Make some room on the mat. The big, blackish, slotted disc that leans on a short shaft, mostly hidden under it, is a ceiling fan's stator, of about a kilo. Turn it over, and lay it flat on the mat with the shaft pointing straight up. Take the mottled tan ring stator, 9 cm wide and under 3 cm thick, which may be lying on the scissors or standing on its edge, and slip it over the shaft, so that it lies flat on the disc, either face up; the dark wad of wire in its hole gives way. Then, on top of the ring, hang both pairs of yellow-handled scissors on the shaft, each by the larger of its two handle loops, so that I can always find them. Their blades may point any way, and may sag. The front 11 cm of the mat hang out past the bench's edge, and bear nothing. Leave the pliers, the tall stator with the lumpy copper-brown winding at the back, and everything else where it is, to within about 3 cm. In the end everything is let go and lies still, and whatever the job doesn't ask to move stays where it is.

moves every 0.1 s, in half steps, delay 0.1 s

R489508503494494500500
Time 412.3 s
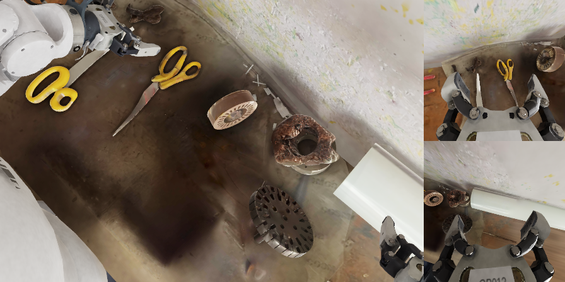C569 R573674284539558572588499453127e483673209 L468702382564560548558502419126e370662299

R476516507486486500500
R449532514470472499493
R428546519459462499493e554480446
R415550526455456500491e572472442
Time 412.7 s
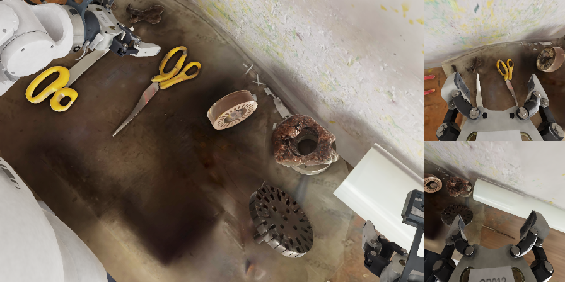C569 R566679286529569566594493466123e487671206 L468702382564560548558502419126e370662299

R411558521449452500494
R412556526449450500492
R414552527451452499494e647416463
R418558517448452496492e658392491
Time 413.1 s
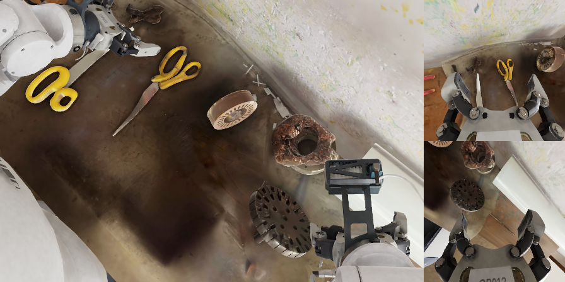C569 R549689291511587549599488498114e501666198 L468702382564560548558502419126e370662299

R418560514446450497494
R424556514449452497492
R428552516450454496495
R451540510462464496495e562422602
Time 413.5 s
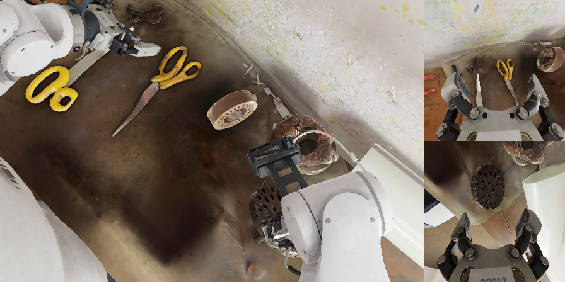C569 R529702295499599514592496538103e530645206 L468702382564560548558502419126e370662299

R473526507473476496500e537444579
R494510503487490496500
hold
hold
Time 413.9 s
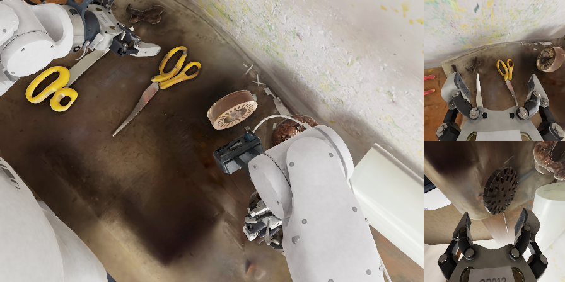C569 R523707297499600498586501551099e537635219 L468702382564560548558502419126e370662299

hold
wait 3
R501512501
R500522503
R497546503500496500490
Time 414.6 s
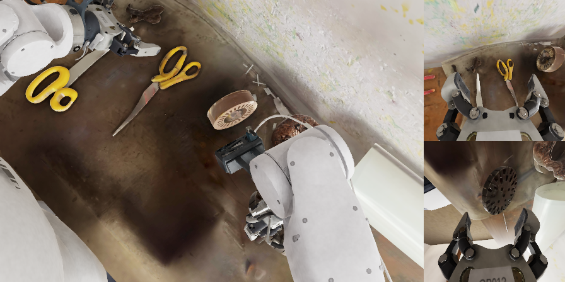C569 R523708297500600498586501551099e537635220 L468702382564560548558502419126e370662299

R496564501500496500490e500496517
R494562497497498500494e503492517
R504548496
R503534500
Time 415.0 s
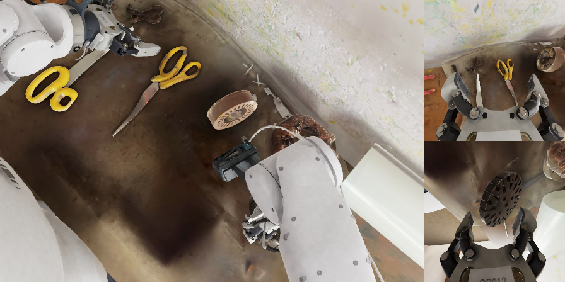C569 R523719298500600498585501552090e537635222 L468702382564560548558502419126e370662299

R500524497
R496514499500500500460e503492506
R497506500500500500460e506490506
R500500500500498500460
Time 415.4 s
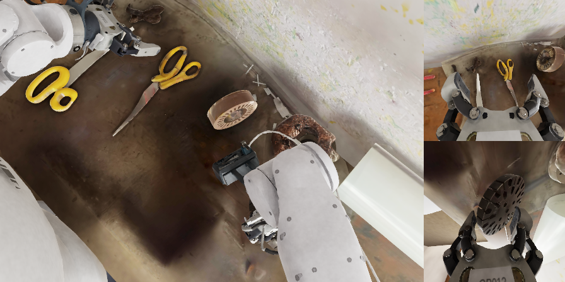C569 R523723297500600498585501552067e536636223 L468702382564560548558502419126e370662299

R501498501500498500460
R500500500500500500460
R501502499500500500460
R500502497500500500460
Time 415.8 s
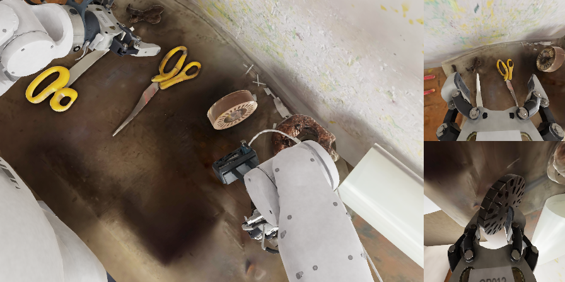C569 R523722298500600498585501553053e537635224 L468702382564560548558502419126e370662299

hold
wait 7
R503494500
R506486503
R510478504
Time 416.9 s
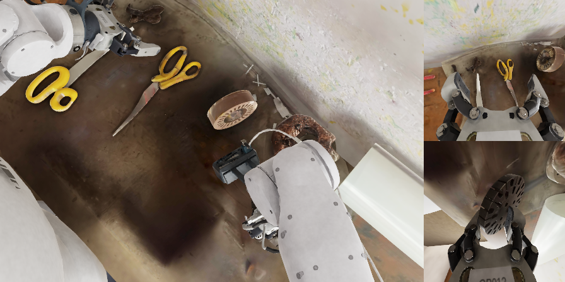C569 R523722298500600498585501553049e537634224 L468702382564560548558502419126e370662299

R511472506500500500460
R511470506500500500460e516468507
R508468508501500501463e516462510
R510468507500498500467
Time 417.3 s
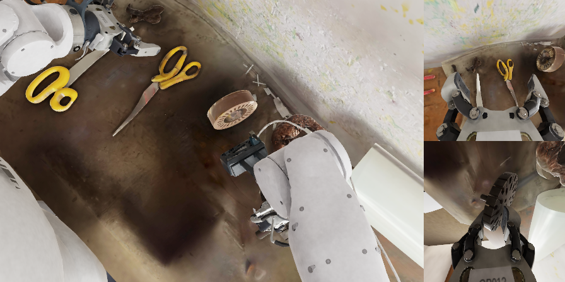C569 R526716299500600498586501552031e539631224 L468702382564560548558502419126e370662299

R510468507500498500473
R492462514499498504478
R479450524499500507481
R458456540497518511485e504468544
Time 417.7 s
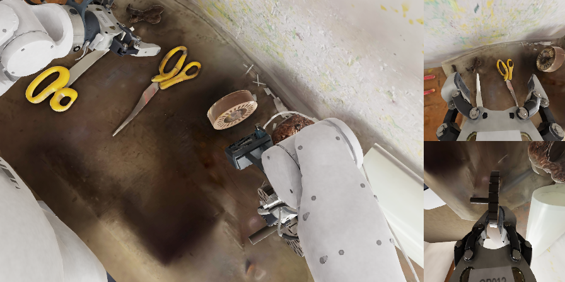C569 R526710300498600495585504552016e540627226 L468702382564560548558502419126e370662299

R451462552499536513484e499470555
R448476550497538514484
R451488541496540516490
R448492541497542520490
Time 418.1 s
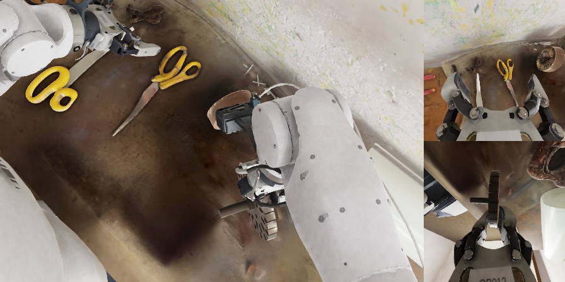C569 R517705307488599494594513533017e540624234 L468702382564560548558502419126e370662299

R445494541499542521490e492500525
R445496544500542523490e494500520
R451498541501540521490
R451500541504542524490
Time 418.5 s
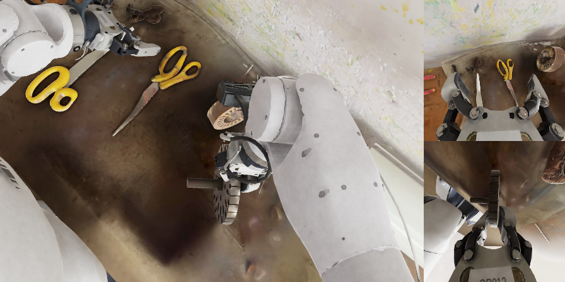C569 R505706315470595498595530498017e537626239 L468702382564560548558502419126e370662299

R445498538506540525490
R443498540509540525490
R443498540510540524490
R442500538511540525490
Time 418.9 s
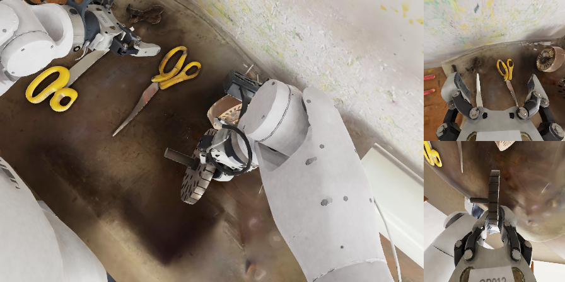C569 R496708322457589513584545470017e535633237 L468702382564560548558502419126e370662299

R439498538514540525490
R441500537516540524490
R441498537517538525490
R443498534518534524490
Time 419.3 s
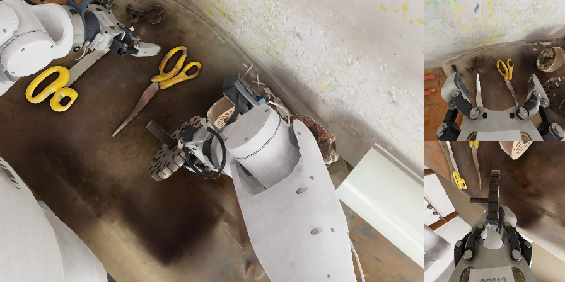C569 R486710329451580534564560452017e530643230 L468702382564560548558502419126e370662299

R448496533518532521490
R462494524513522516490
R472488517510512510490
R482482516508506506490
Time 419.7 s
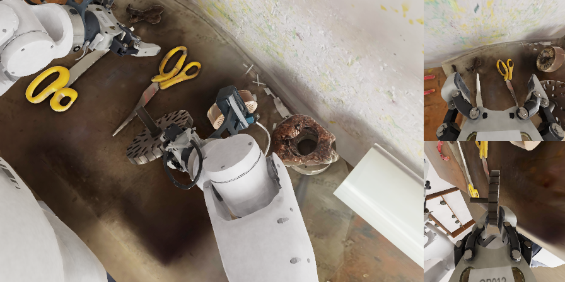C569 R479713332452572550547570446017e524652224 L468702382564560548558502419126e370662299

R487478513507502504490
R490478510506500503490
R492480511
R494480511
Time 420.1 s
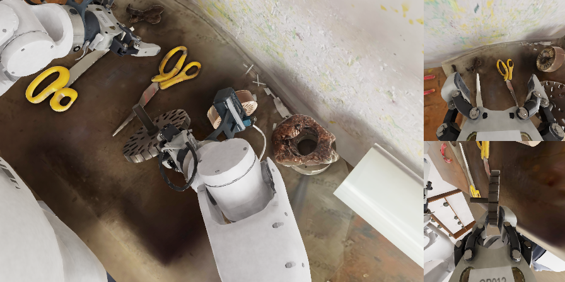C569 R477713333452571552545571446017e523653223 L468702382564560548558502419126e370662299

R494480511
R494480511
R494480511
R499490507510498507490
R503502500514498511490
R516528484514502514490
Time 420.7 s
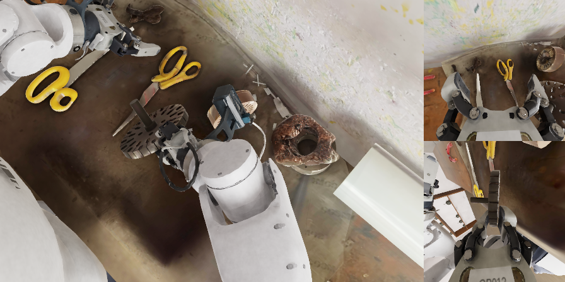C569 R477712334449566555544575450017e523654222 L468702382564560548558502419126e370662299

R523540477516502516490
R513532484509502511490
R506522494
R499512504504500504524
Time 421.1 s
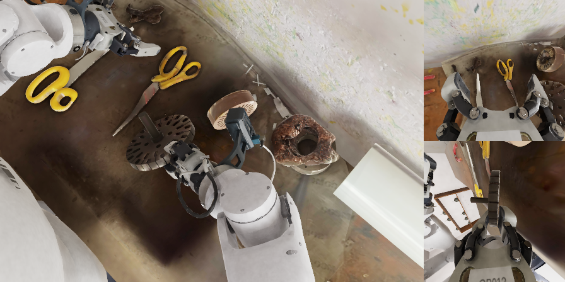C569 R480718330445558560537581455017e522655217 L468702382564560548558502419126e370662299

R496512507507500504524
R497522503504500504537
R499532496501500504522
R499530496501500501536
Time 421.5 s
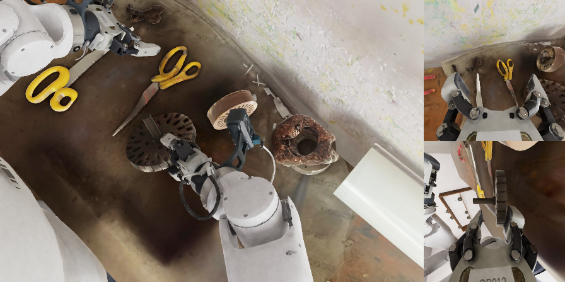C569 R479720332443553563534585460052e520656218 L468702382564560548558502419126e370662299

R499528493499500499526
R503524489496500499537
R507520484496500499524
R517514475497500497517
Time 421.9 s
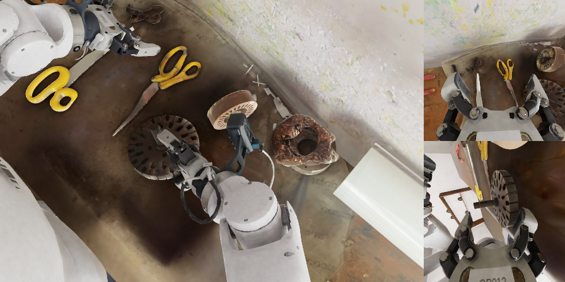C569 R479724332443553563534585460098e519657219 L468702382564560548558502419126e370662299

R524508467496500496506
R520504472496498499505
R517508475e500500480
R513510484e496504484
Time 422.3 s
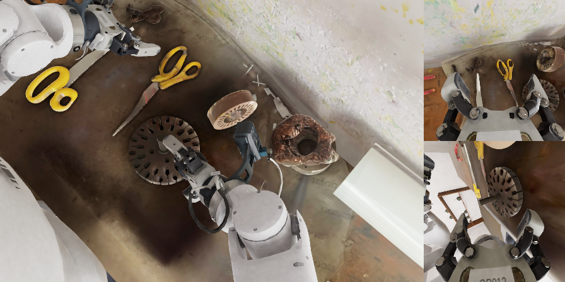C569 R482724328443554562535584459110e521656216 L468702382564560548558502419126e370662299

R504512487
R500514489
R501514490
R503514489
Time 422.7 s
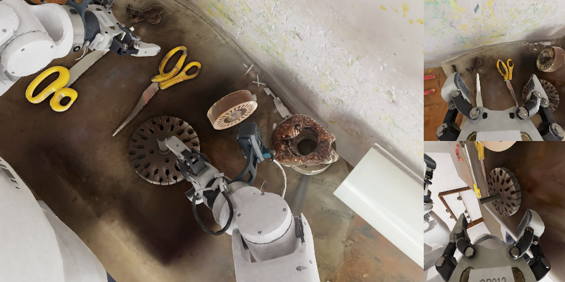C569 R484723327443553562535585460112e520656215 L468702382564560548558502419126e370662299

R501514490
R501514490
R501514490
R501514490
R501514490
R503510492
R503508494
R501506496
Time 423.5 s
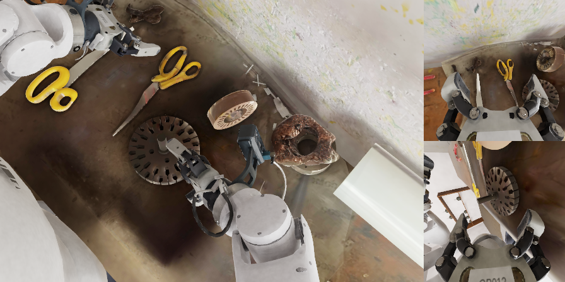C569 R484724326443554562535584459112e520656214 L468702382564560548558502419126e370662299

R500504497
R500504497
R500504497
R500504497
R500504497
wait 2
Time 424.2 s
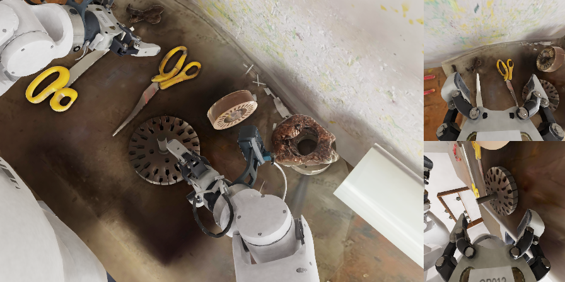C569 R484724326443554562535584459112e521656214 L468702382564560548558502419126e370662299

hold
R504486493497500497500
R508470489
R524434490503496486500
R540408491507490476500
R548424514523478463500
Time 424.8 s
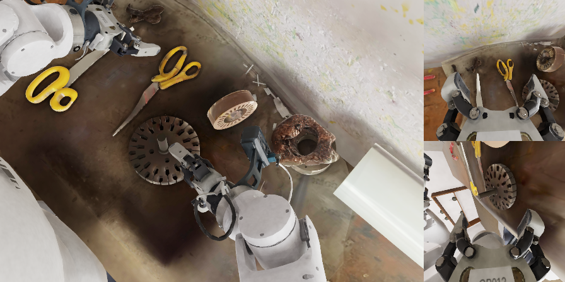C569 R487718322446560559542580457112e524653211 L468702382564560548558502419126e370662299

R547458532534470455500
R541486538535468453506e509492520
R542498540535468453506e503498523
R540498542535468453506
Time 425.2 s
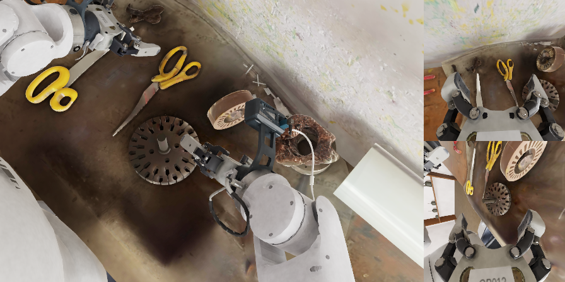C569 R496710327453563562570569483114e528648211 L468702382564560548558502419126e370662299

R543498545535468453500
R540500542537468455505
R541502541535470453500
R540504540534470455500
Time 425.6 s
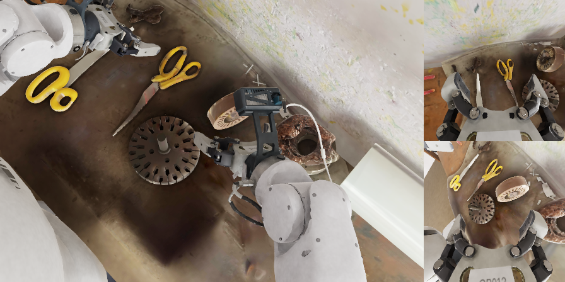C569 R505710337460560569591536522122e529647217 L468702382564560548558502419126e370662299

R537500540534470458500
R528500528523478469500e496504521
R518500518513486482500e494506514
R509494514508496494500
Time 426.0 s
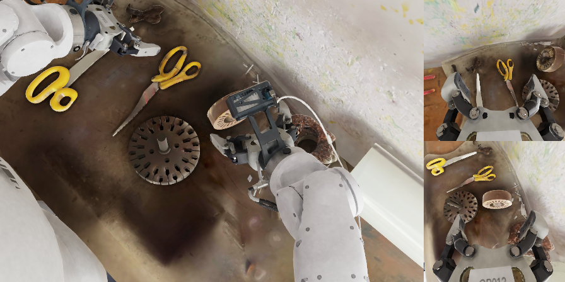C569 R511711343462557573590504544123e529647222 L468702382564560548558502419126e370662299

R503498506
R500496503
R499496501
R500496503
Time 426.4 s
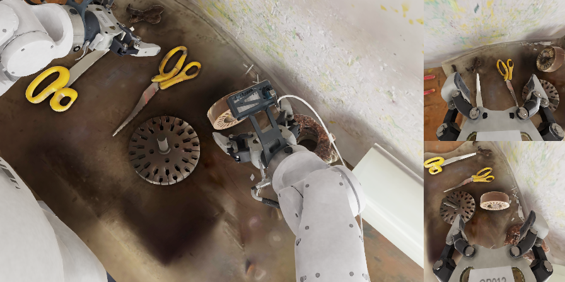C569 R512711344462556574589502545123e529647223 L468702382564560548558502419126e370662299

R500496503
R499496501
R500496503
R500496503
R500496503
R500496503
R500496503
R499496501
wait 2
R496506507
R493512513
R487532524
R483550534
R477562537
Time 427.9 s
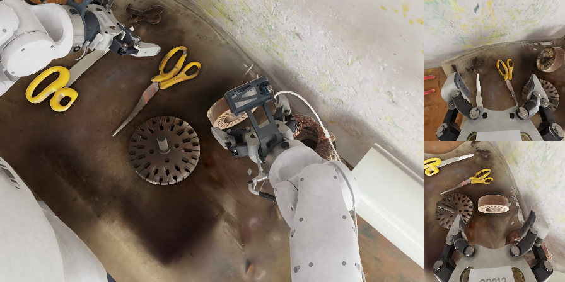C569 R511713347463555575590501544123e527648226 L468702382564560548558502419126e370662299

R480566537
R486556525
R490544518
R496530513
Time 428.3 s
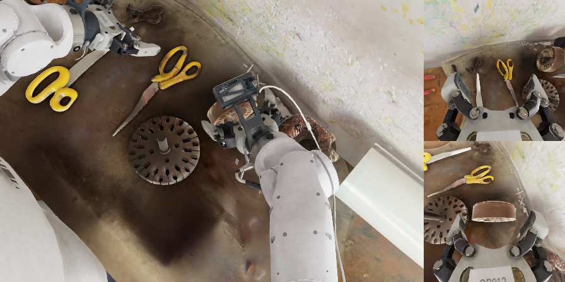C569 R507724355462555574589501545123e520652238 L468702382564560548558502419126e370662299

R494522508
R500510503499500499460
R500504500499500499460
R500502500500500500460
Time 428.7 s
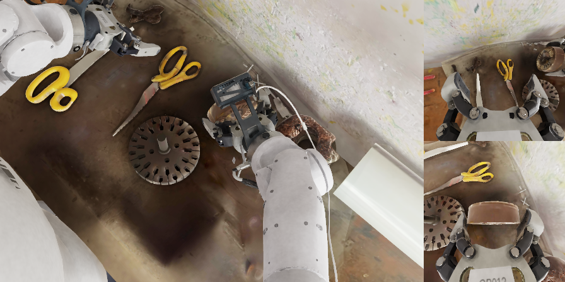C569 R506728356462556574590502545106e517653242 L468702382564560548558502419126e370662299

R500500500500500500460
R500500500500500500460
R501500499500500500460
R500500500
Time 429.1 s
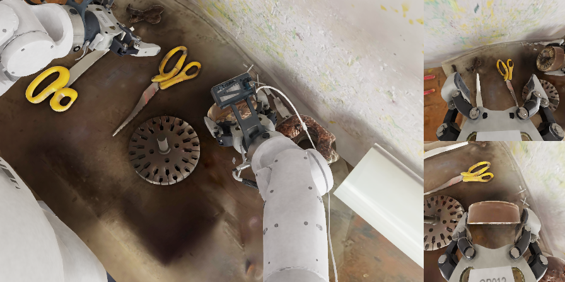C569 R506728356462556574590502544101e517653242 L468702382564560548558502419126e370662299

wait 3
R500488500
R500476500
R497454500501488487490
R494434506503476475490
R489428511506466466490
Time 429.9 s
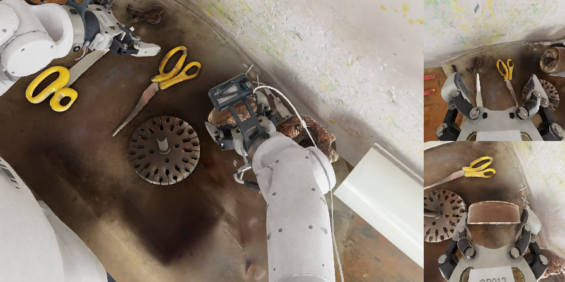C569 R506726354463561570587496549101e520651239 L468702382564560548558502419126e370662299

R486438509506462460490
R486452503503462460490
R483456503503462460490
R480464500503462460490
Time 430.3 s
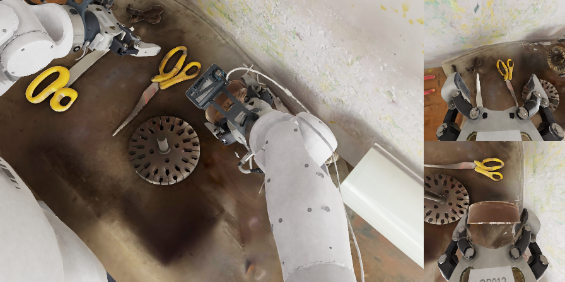C569 R503717353464571560566474570101e526644240 L468702382564560548558502419126e370662299

R475468497503460460490
R473476496501460459490
R470476496501462459490e506476520
R466480494503462460490e503478520
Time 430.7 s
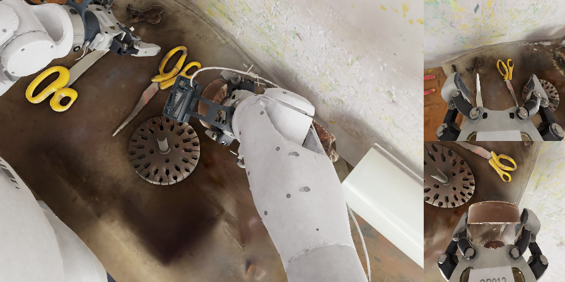C569 R499715351472582550534459585101e529638244 L468702382564560548558502419126e370662299

R465482493503462460490
R465486490500460460490
R465488490500460460490
R466490492501462459490
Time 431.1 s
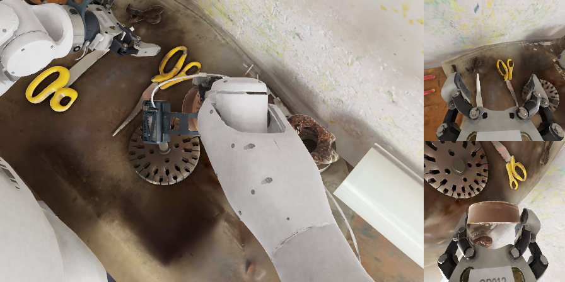C569 R493714347485589543496456590101e529633248 L468702382564560548558502419126e370662299

R465492490501462459490
R463492489501460459490e493452547
R466492489501460459490e490444552
R472492489501460456490
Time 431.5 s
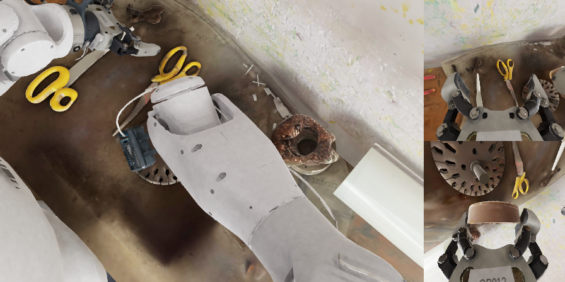C569 R486715343500591541460463584101e528628256 L468702382564560548558502419126e370662299

R473494490501462456490
R467496487501462459490
R466494489501460459490e462450558
R470494490500462460490e455444562
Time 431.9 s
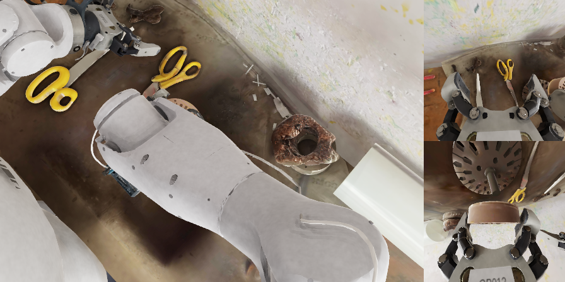C569 R480715339517589542430481568101e523622264 L468702382564560548558502419126e370662299

R477492494501464459490
R487494496501476470490
R487496499501484484490e469468528
R496494504503492492490e479468521
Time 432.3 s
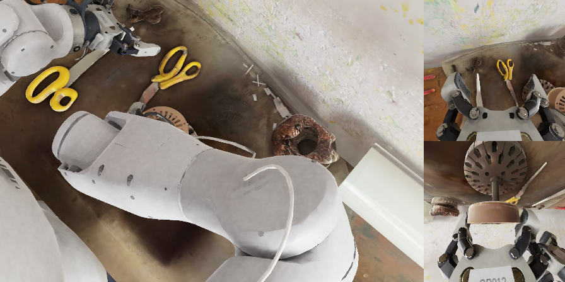C569 R476716336527585546415498553101e515616273 L468702382564560548558502419126e370662299

R504490510503496494490
R506492508
R503492508
R503492508
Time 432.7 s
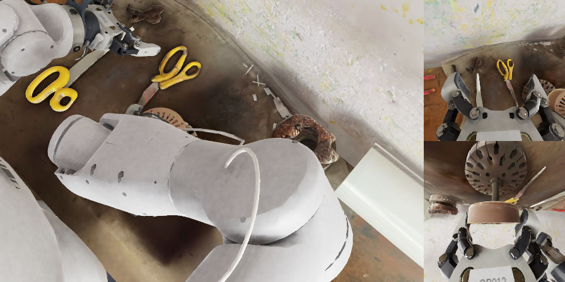C569 R475716336528584546413501550101e513613276 L468702382564560548558502419126e370662299

R501494507
R500496506
R499496504
R500496503
R497506503
R496516501
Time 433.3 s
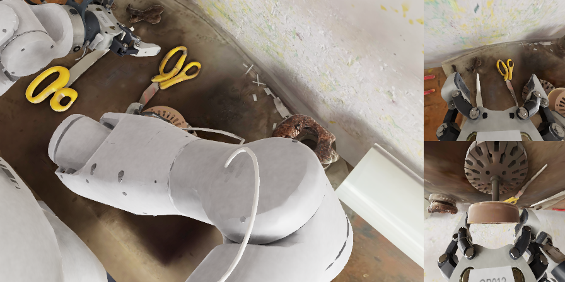C569 R476715336528584547413501550101e512613276 L468702382564560548558502419126e370662299

R496538499
R496554499e465512518
R499562499e460516520
R501560501
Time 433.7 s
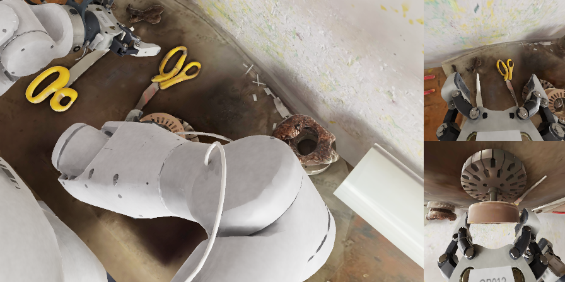C569 R474724336527584547414500550101e509616277 L468702382564560548558502419126e370662299

R507546501
R500534497
R499522501
R500516500
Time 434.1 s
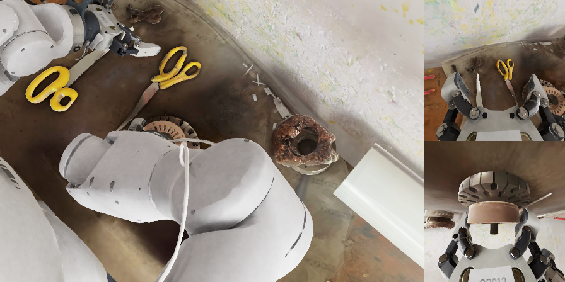C569 R475731336528584547413501550101e505620278 L468702382564560548558502419126e370662299

R500508500501500499526
R500502500501500499526
R499502501500500500521
R499504496499500501505
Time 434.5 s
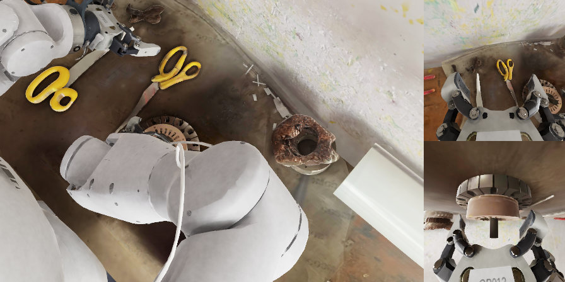C569 R475733337529583548413501550123e504621278 L468702382564560548558502419126e370662299

R499504496
R499504496
R499504496
R499504496
R500504494
R499502496
R500502497
R500502497
R500502497
R500502497
R500502497
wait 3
R500484497 L500508497496500507495
R500466497 L501516493492502511495
R503422503 L510530487483502523484
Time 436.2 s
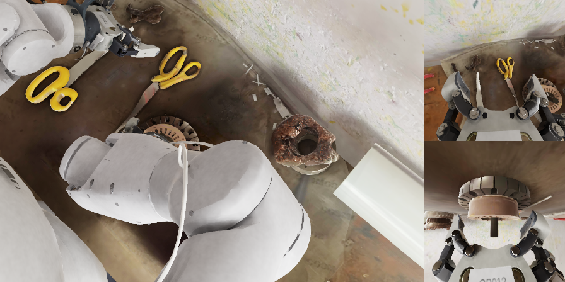C569 R475732336528584547413501550126e505620278 L467703382562563547558503419124e371662300

R504390501 L510548482475504537486
R535402473 L517550477470504541476
R565430440e558408470 L517554477469504542483
R588458418e557414460 L518556476469506545475
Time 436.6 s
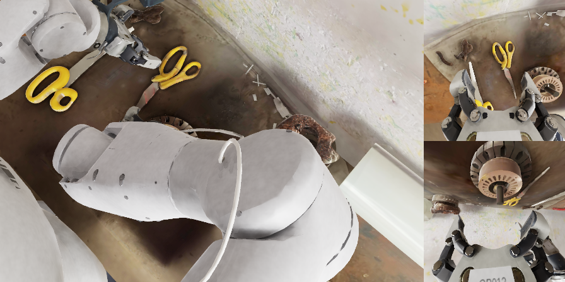C569 R479715332528583548414500550126e514607275 L467714377542585531556502417099e382663308

R596468415 L517556477468506547482
R599478409 L518552479469504542477
R596480407 L517550480472504540485
R593480409 L513536484480504528487
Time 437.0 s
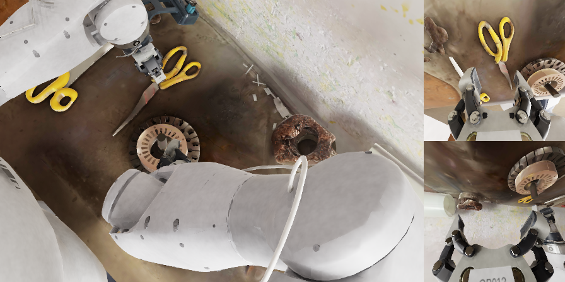C569 R497709314527583548413500550126e526593264 L469725372512599508552501415070e399660320

R590480412 L510522490487502518493
R566484436 L504510496493500510500
R545490457 L504502499
R521494482
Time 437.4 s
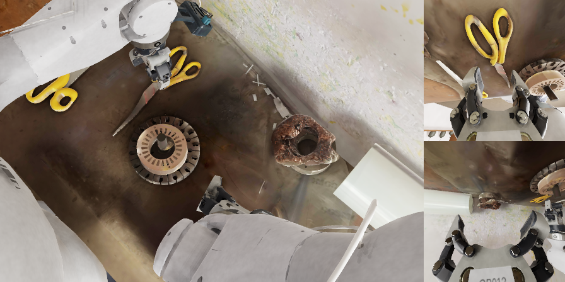C569 R512706300528583548413500550126e533585253 L470729371500600500551500414061e408656325

R510498493 Le493500507
Le493500507
L496500504
hold
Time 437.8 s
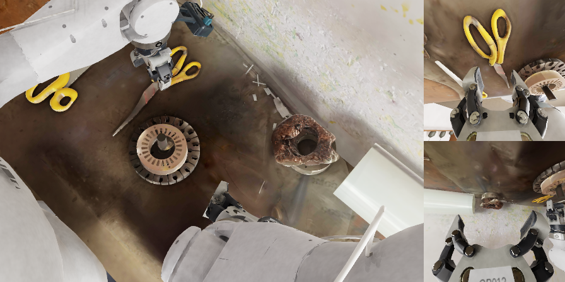C569 R514705298528583547413501550126e534583251 L471729370500600499551499414061e408656326

hold
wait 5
L500512497500502500493
L499524496500502500493
L496520496500502500495
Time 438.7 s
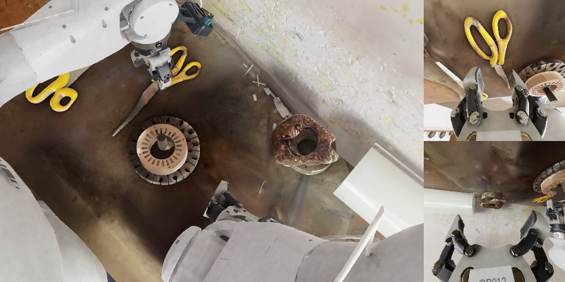C569 R514705298528583548413501550126e534583251 L471731370501600500551499414057e408656326

L497518497
L499518499
L497518497
L500514497
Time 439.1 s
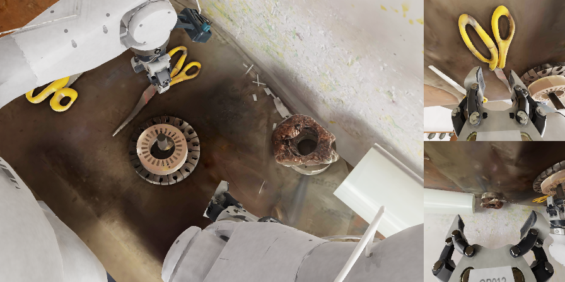C569 R514705298528583548413501550126e534583251 L470734370501600500551499414054e408656326

L501514499
L503508497
L503506497
L503508497e499496510
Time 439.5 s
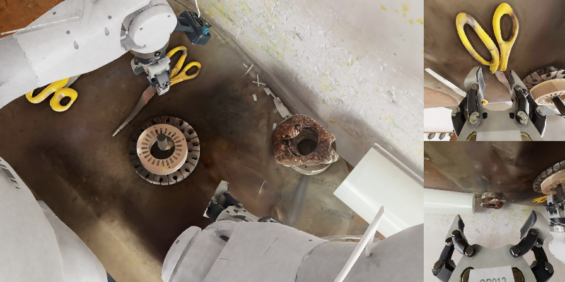C569 R514705298528583548413501550126e534583251 L470737370501600500551500414054e408656326

L503506497500500500460e499496510
L497502503501500501460
L499502499499500501460
L499502499499500501468
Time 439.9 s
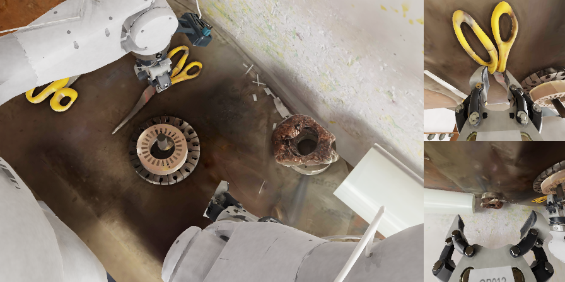C569 R514705298528583548413501550126e534583251 L470737370501600500551500414033e408656327

L499502499500500500468
L499502499500502500468
hold
hold
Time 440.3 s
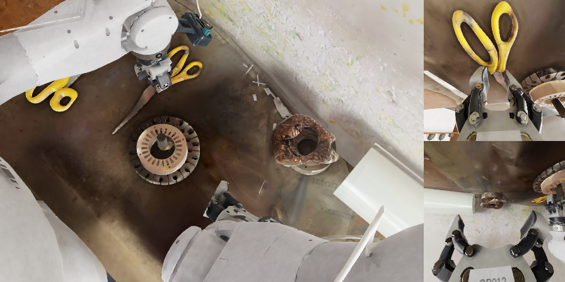C569 R514705298528583548413501550126e534583251 L470737370501600500551499414033e408656327

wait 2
L499488499
L499474499
L501440496500514500490
L501412493501526499490
L503402483503542497490
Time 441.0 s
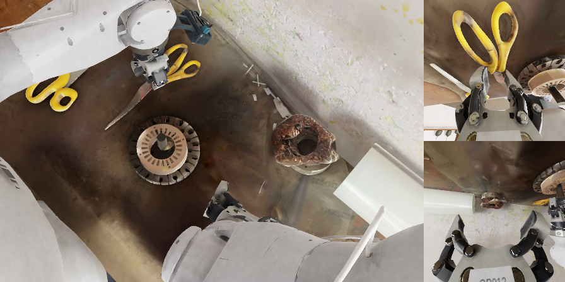C569 R514705298528583548413501550126e534583251 L470730368501600497546497411033e404654330

L480404480508560506490e422404651
L476430448508566506490e446428593
L479456428507564501490
L479482397501562499490
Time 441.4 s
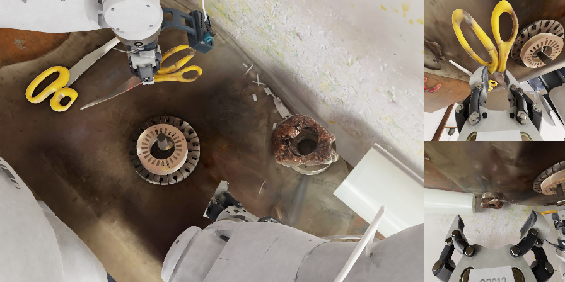C569 R514705298528583548413501550126e534583251 L467714360500600499509499400033e391642352

L479494388501560499490
L477508390500558500490e490486513
L479516402500554500490e501482516
L486520443500538500490
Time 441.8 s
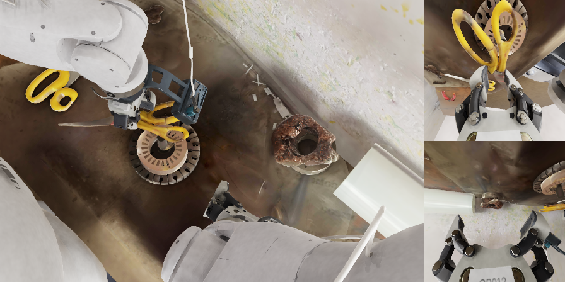C569 R514705298528583548413501550126e534583251 L463714339501600499467500406033e387640354

L494524469500522500490
L501512490500510500490
L501504493e510488510
L503498497e507488510
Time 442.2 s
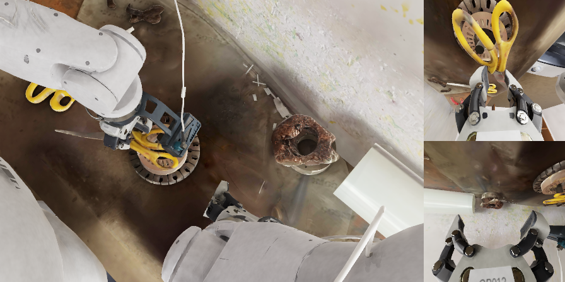C569 R514705298528583548413501550126e534583251 L461717333500600499453499412033e388640355

L501498504
L503498503
L503498503
L504496501
L503496500
L503498500
hold
L500502503
L497506508
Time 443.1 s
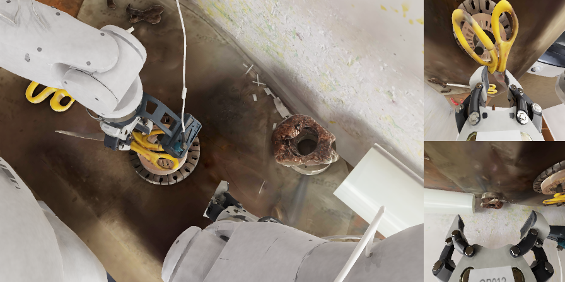C569 R514705298528583548413501550126e534583251 L461717333500600499453499412033e388638356

L496506510
L496510504e509478517
L499512501e514474520
L499508507
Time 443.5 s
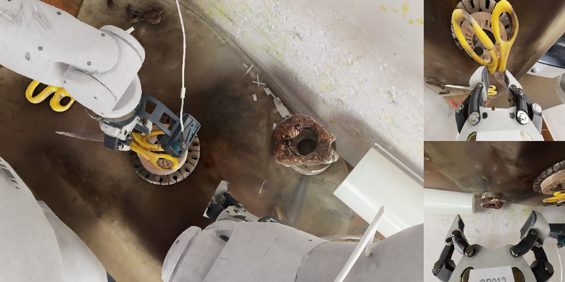C569 R514705298528583548413501550126e534583251 L460719333501600498453499412033e389636357

L500510506
L501512501
L501510499e511488508
L501510496e514486508
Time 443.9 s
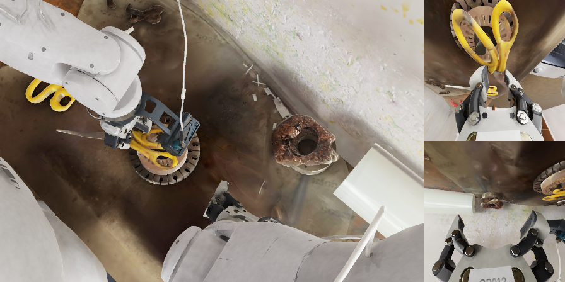C569 R514705298528583548413501550126e534583251 L460721335500600499454499411033e390635358

L501512501
L503510500
L503510497
L503512497
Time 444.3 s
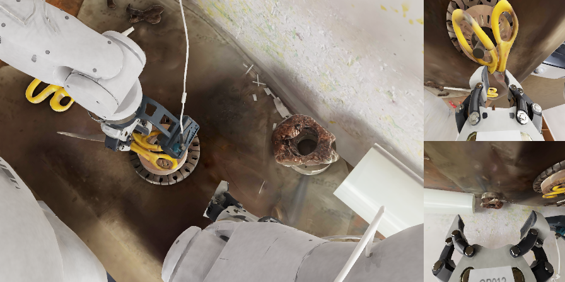C569 R514705298528583548413501550126e534583251 L460723335500600499453499412033e391634359

L501512496e513492504
L503512494e514490506
L503512500
L503510500
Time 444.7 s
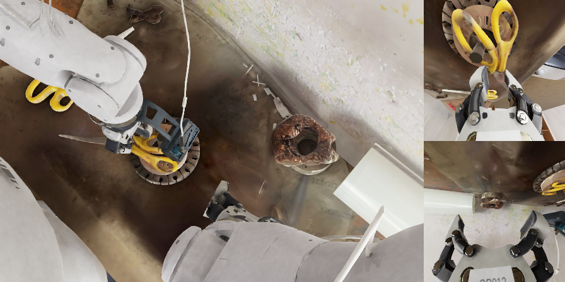C569 R514705298528583548413501550126e534583251 L460726334500600499453499412033e393633360

L504504499
L504500496
L503500494
L501500496
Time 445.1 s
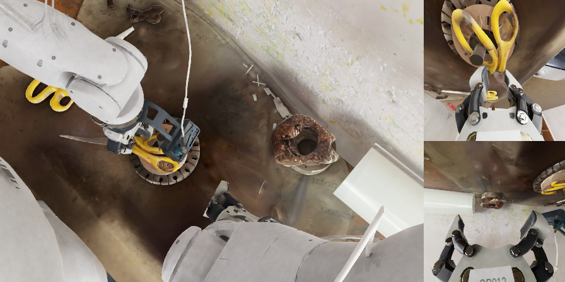C569 R514705298528583548413501550126e534583251 L460727335500600499454499411033e393633359

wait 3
L501500499500500500522
L501500499500500500522
L501500499500500500519
hold
hold
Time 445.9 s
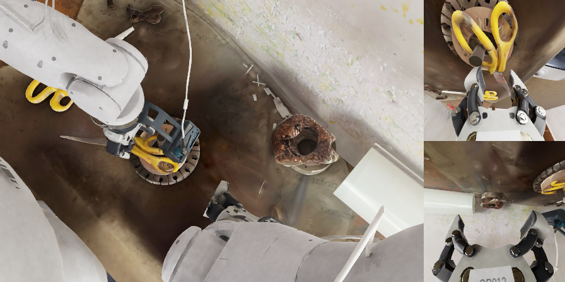C569 R514705298528583548413501550126e534583251 L460727334500600499453499412053e393633359

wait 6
L500484500
L500468500
L494450517500516497500
L484440533500532497500
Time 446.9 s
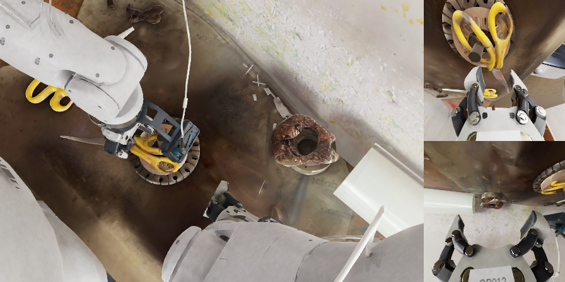C569 R514705298528583548413501550126e534583251 L460725334499600499453499412054e393632360

L473466550501548499500
L468498555501560499500e475458523
L458514559501562501500
L458516562503562503500
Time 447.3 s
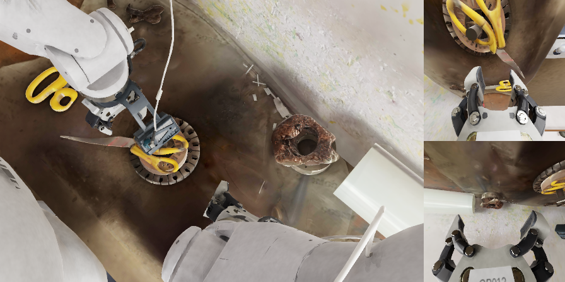C569 R514705298528583548413501550126e534583251 L455719343501600498422500437054e387624365

L458516562501562501500
L458516559501562501500
L453516561500560503500
L453516558500560503500e497452517
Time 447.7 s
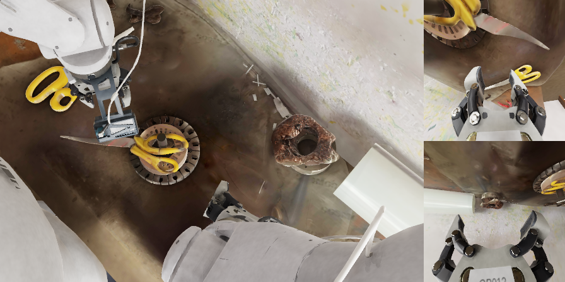C569 R514705298528583548413501550126e534583251 L447722356501600499402501481054e382618367

L453516561503560503500e511440520
L453514564503562503500
L453514564501560504505
L453516567503560503505
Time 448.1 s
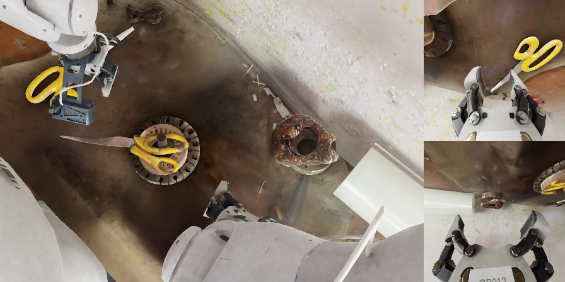C569 R514705298528583548413501550126e534583251 L441726366501600499403502523054e383609370

L458516562503560503500
L458514557501558504500
L470508541501540501500
L480506528501522501500
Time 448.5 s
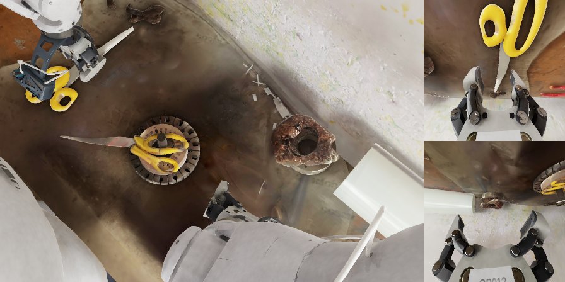C569 R514705298528583548413501550126e534583251 L433729379500600500424500565058e386603372

L490502513500510500500
L496500507
hold
hold
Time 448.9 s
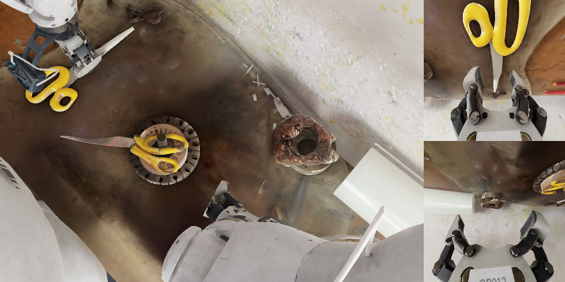C569 R514705298528583548413501550126e534583251 L431730381500600500430500571058e386602372

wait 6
L501510499501502501495
L504522499501504501495
L503534494499504501495
L501538496
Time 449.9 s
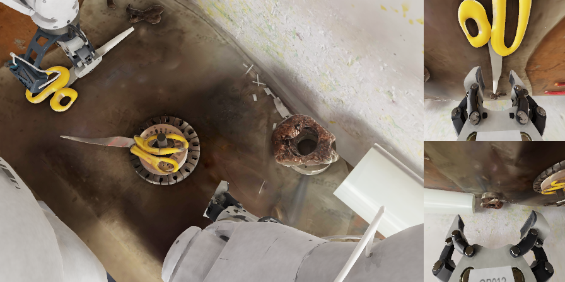C569 R514705298528583548413501550126e534583251 L432732382500600500430500572054e388604371

L500528497
L503516497
L504506496500500500460
L506502494499502499460
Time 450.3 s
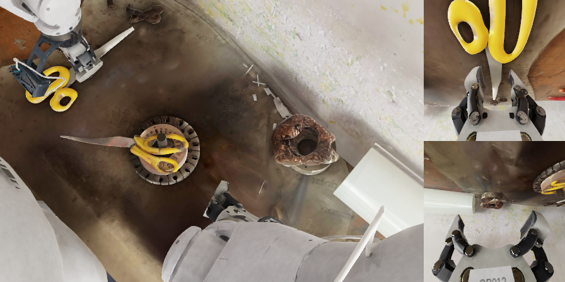C569 R514705298528583548413501550126e534583251 L431737382499600500431499572053e390607371

L504502496499502499461
L504502496500500500475
L503500497500500500475
L501500496500500500475
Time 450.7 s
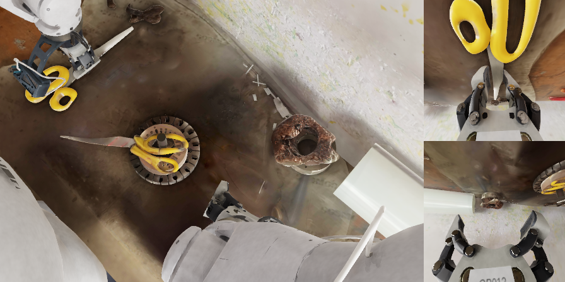C569 R514705298528583548413501550126e534583251 L431737382500600500431500572026e390607371

L501502496
L501502496
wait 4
L501488499
L501474499
L503448497500480500490
L504432496500460500490
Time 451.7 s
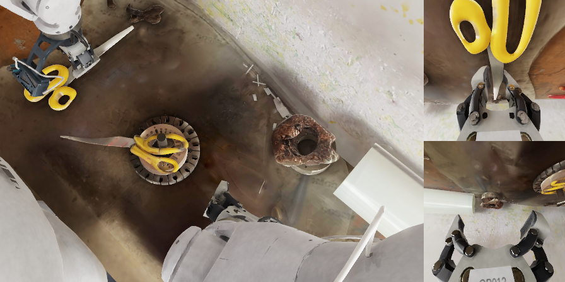C569 R514705298528583548413501550126e534583251 L431734381499600500429499570026e388605371

L511434491500450497490
L516442493500446497490
L516450487500444497490
L517452486500444497490
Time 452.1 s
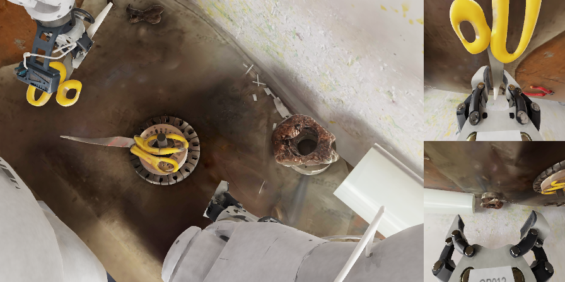C569 R514705298528583548413501550126e534583251 L431722380499600500408499539026e380601371

L517462477499444499490
L520468475500444497490
L523476466500444497490
L523482463499444499490e497512497
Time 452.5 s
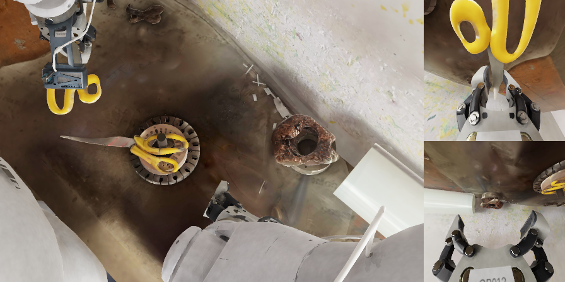C569 R514705298528583548413501550126e534583251 L434714375499600501400499496026e374603370

L527488459499446499490e513504501
L530490462501446499490
L532494456501446499490
L531498452499446499490
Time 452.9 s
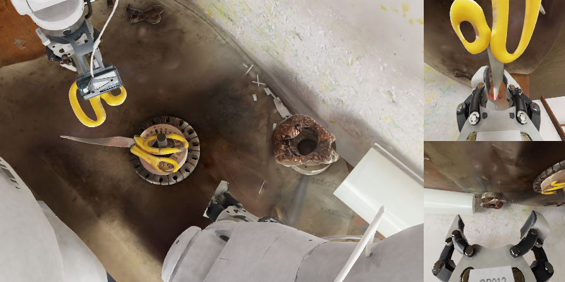C569 R514705298528583548413501550126e534583251 L437712368499600500409499459026e374605370

L532500450499446499490
L531498452500444500490
L532498450499444499490
L532498450500446497490
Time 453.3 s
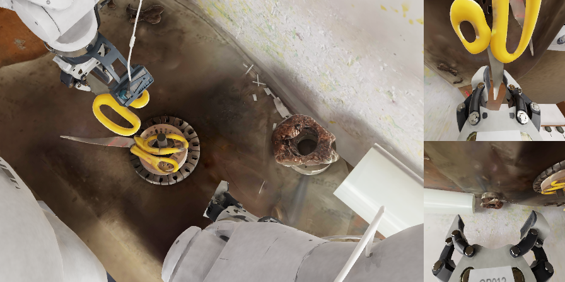C569 R514705298528583548413501550126e534583251 L443712358499600500435499424026e379608370

L531498452499446499490
L531498449499446499490
L532500453500444497490
L531500449499444499490e521540487
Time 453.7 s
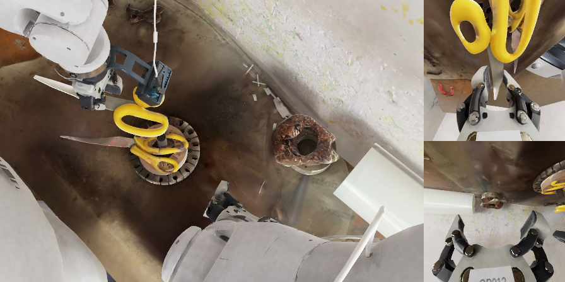C569 R514705298528583548413501550126e534583251 L449712348500600500477500403026e384614369

L531502452499444499490
L532504450499444499490
L528510458499448499490
L524516462499450499490
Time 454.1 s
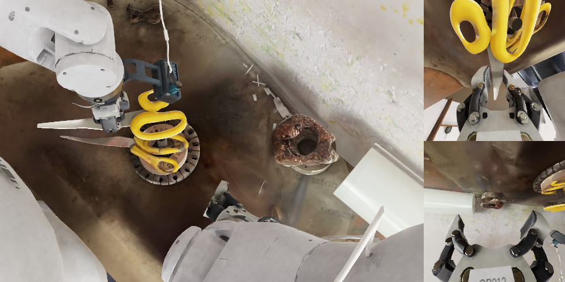C569 R514705298528583548413501550126e534583251 L455713339499600501514501401026e388621366

L516516476499464499490
L513514484499478499490
L508506494501488499490
L506500497
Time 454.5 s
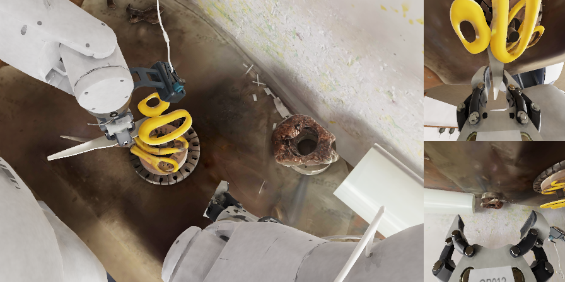C569 R514705298528583548413501550126e534583251 L458716334500600500541500409026e390627363

L504498499
L504498499
L504498499
L504498499
L504498499
L504500499
hold
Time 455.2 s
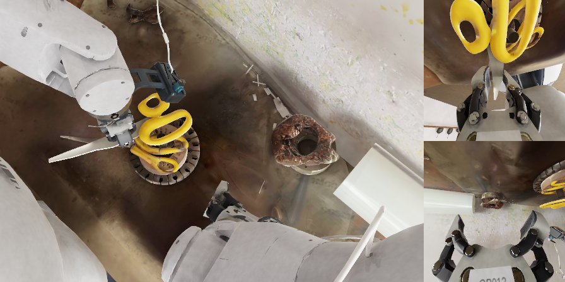C569 R514705298528583548413501550126e534583251 L458717334500600500542500409026e390627363

hold
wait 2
L500504497
L497508494
L497508494
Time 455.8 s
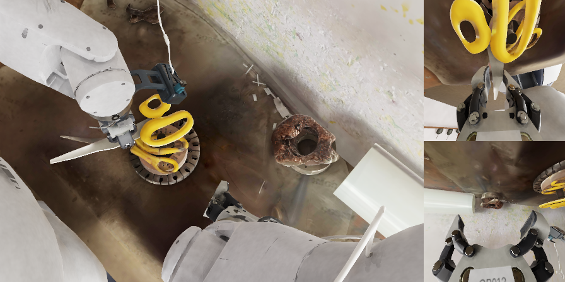C569 R514705298528583548413501550126e534583251 L459717333500600500542500409026e390628363

L497510497
L499514499
L496512499
L496512499
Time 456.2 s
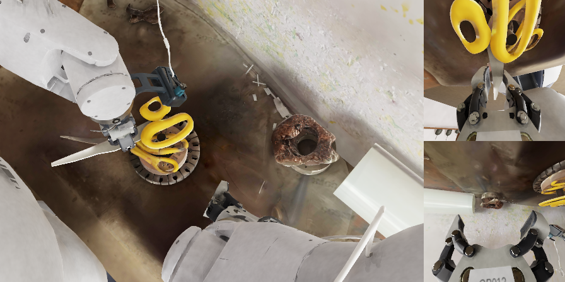C569 R514705298528583548413501550126e534583251 L459719333501600500542500409026e390629362

L499514499
L499512499
L497512497e494514492
L497514500e493516490
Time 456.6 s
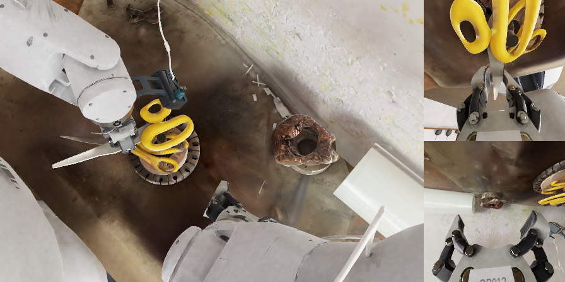C569 R514705298528583548413501550126e534583251 L459721332501600500542500409026e391630362

L497510497
L499510499
L501512499
L499510499
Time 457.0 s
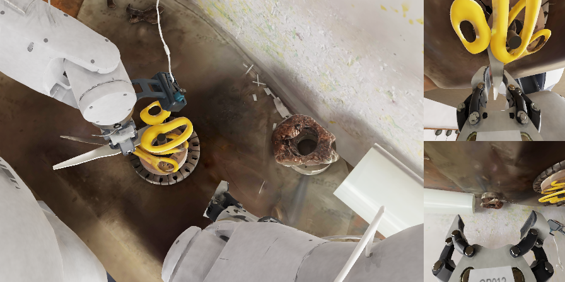C569 R514705298528583548413501550126e534583251 L458723332500600500542500409026e390632360

L499506499
hold
hold
hold
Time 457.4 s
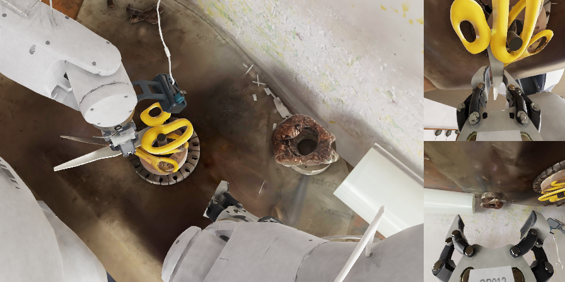C569 R514705298528583548413501550126e534583251 L458724332500600500542500409026e390633360

hold
L500500500499502501522
L500500500499500501522
L499500501500500500518
hold
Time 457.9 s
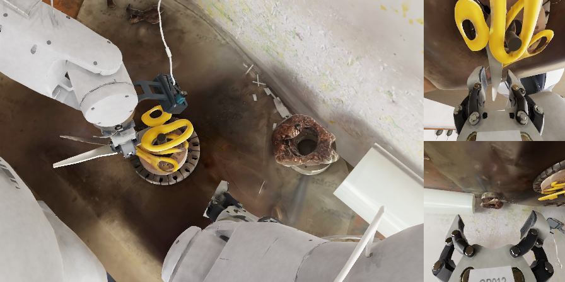C569 R514705298528583548413501550126e534583251 L458724332500600500542500409042e390633360

hold
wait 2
L499486501
L499472501
L492446514500500500508
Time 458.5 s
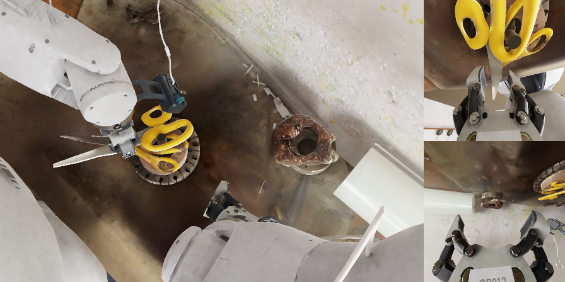C569 R514705298528583548413501550126e534583251 L458723332500600500541500409046e389631361

L482424527500498500508
L460438557501498499528
L444462576501500499525
L428476586501498499537
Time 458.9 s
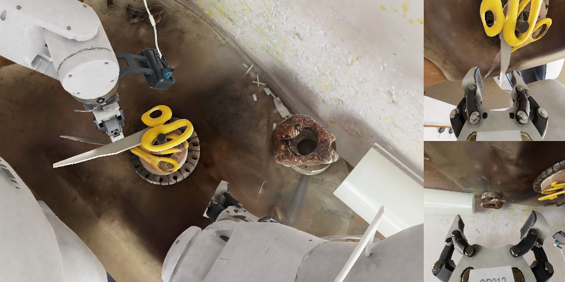C569 R514705298528583548413501550126e534583251 L452711339500600499541500409068e382624365

L431474586501498499526
L432478579500498500534
L436480575500498500522
L456484555501498501519
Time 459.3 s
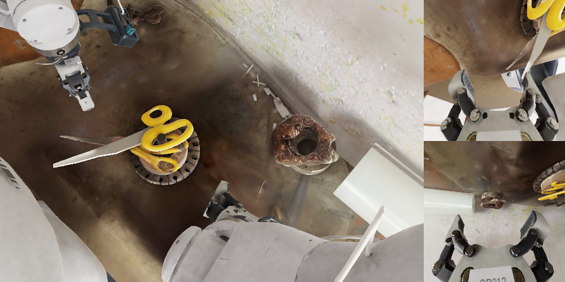C569 R514705298528583548413501550126e534583251 L439707354500600499541499409106e367615366

L472490537501498501509
L490494516500500500505
L496496510
hold
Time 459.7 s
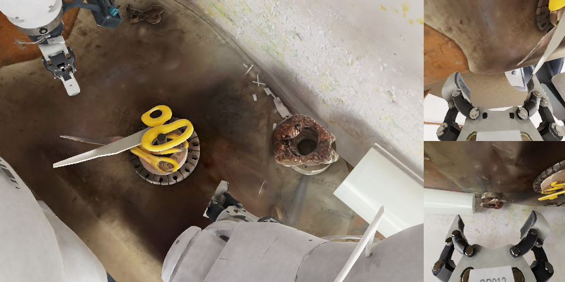C569 R514705298528583548413501550126e534583251 L432705362500600500542500409125e361611365

hold
hold
hold
hold
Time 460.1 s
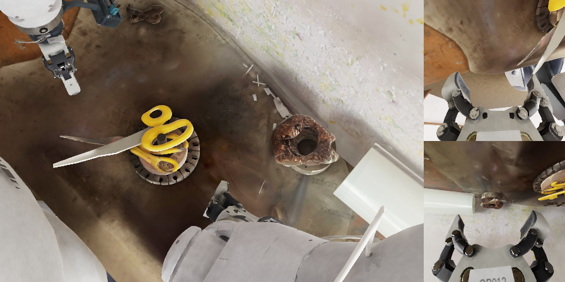C569 R514705298528583548413501550126e534583251 L432705362500600500542500409125e361611365

hold
hold
hold
hold
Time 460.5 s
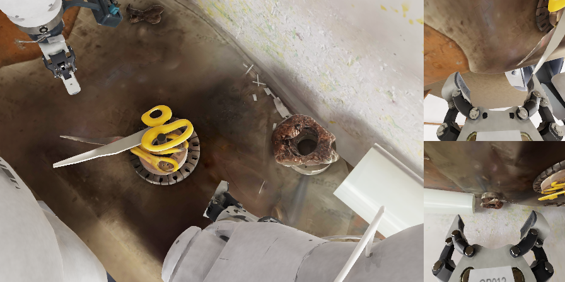C569 R514705298528583548413501550126e534583251 L433705362500600500542500409125e361611365

hold
hold
hold
hold
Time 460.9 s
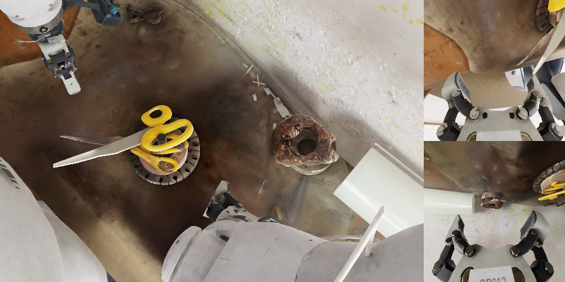C569 R514705298528583548413501550126e534583251 L433705362500600500542500409125e361611365

done
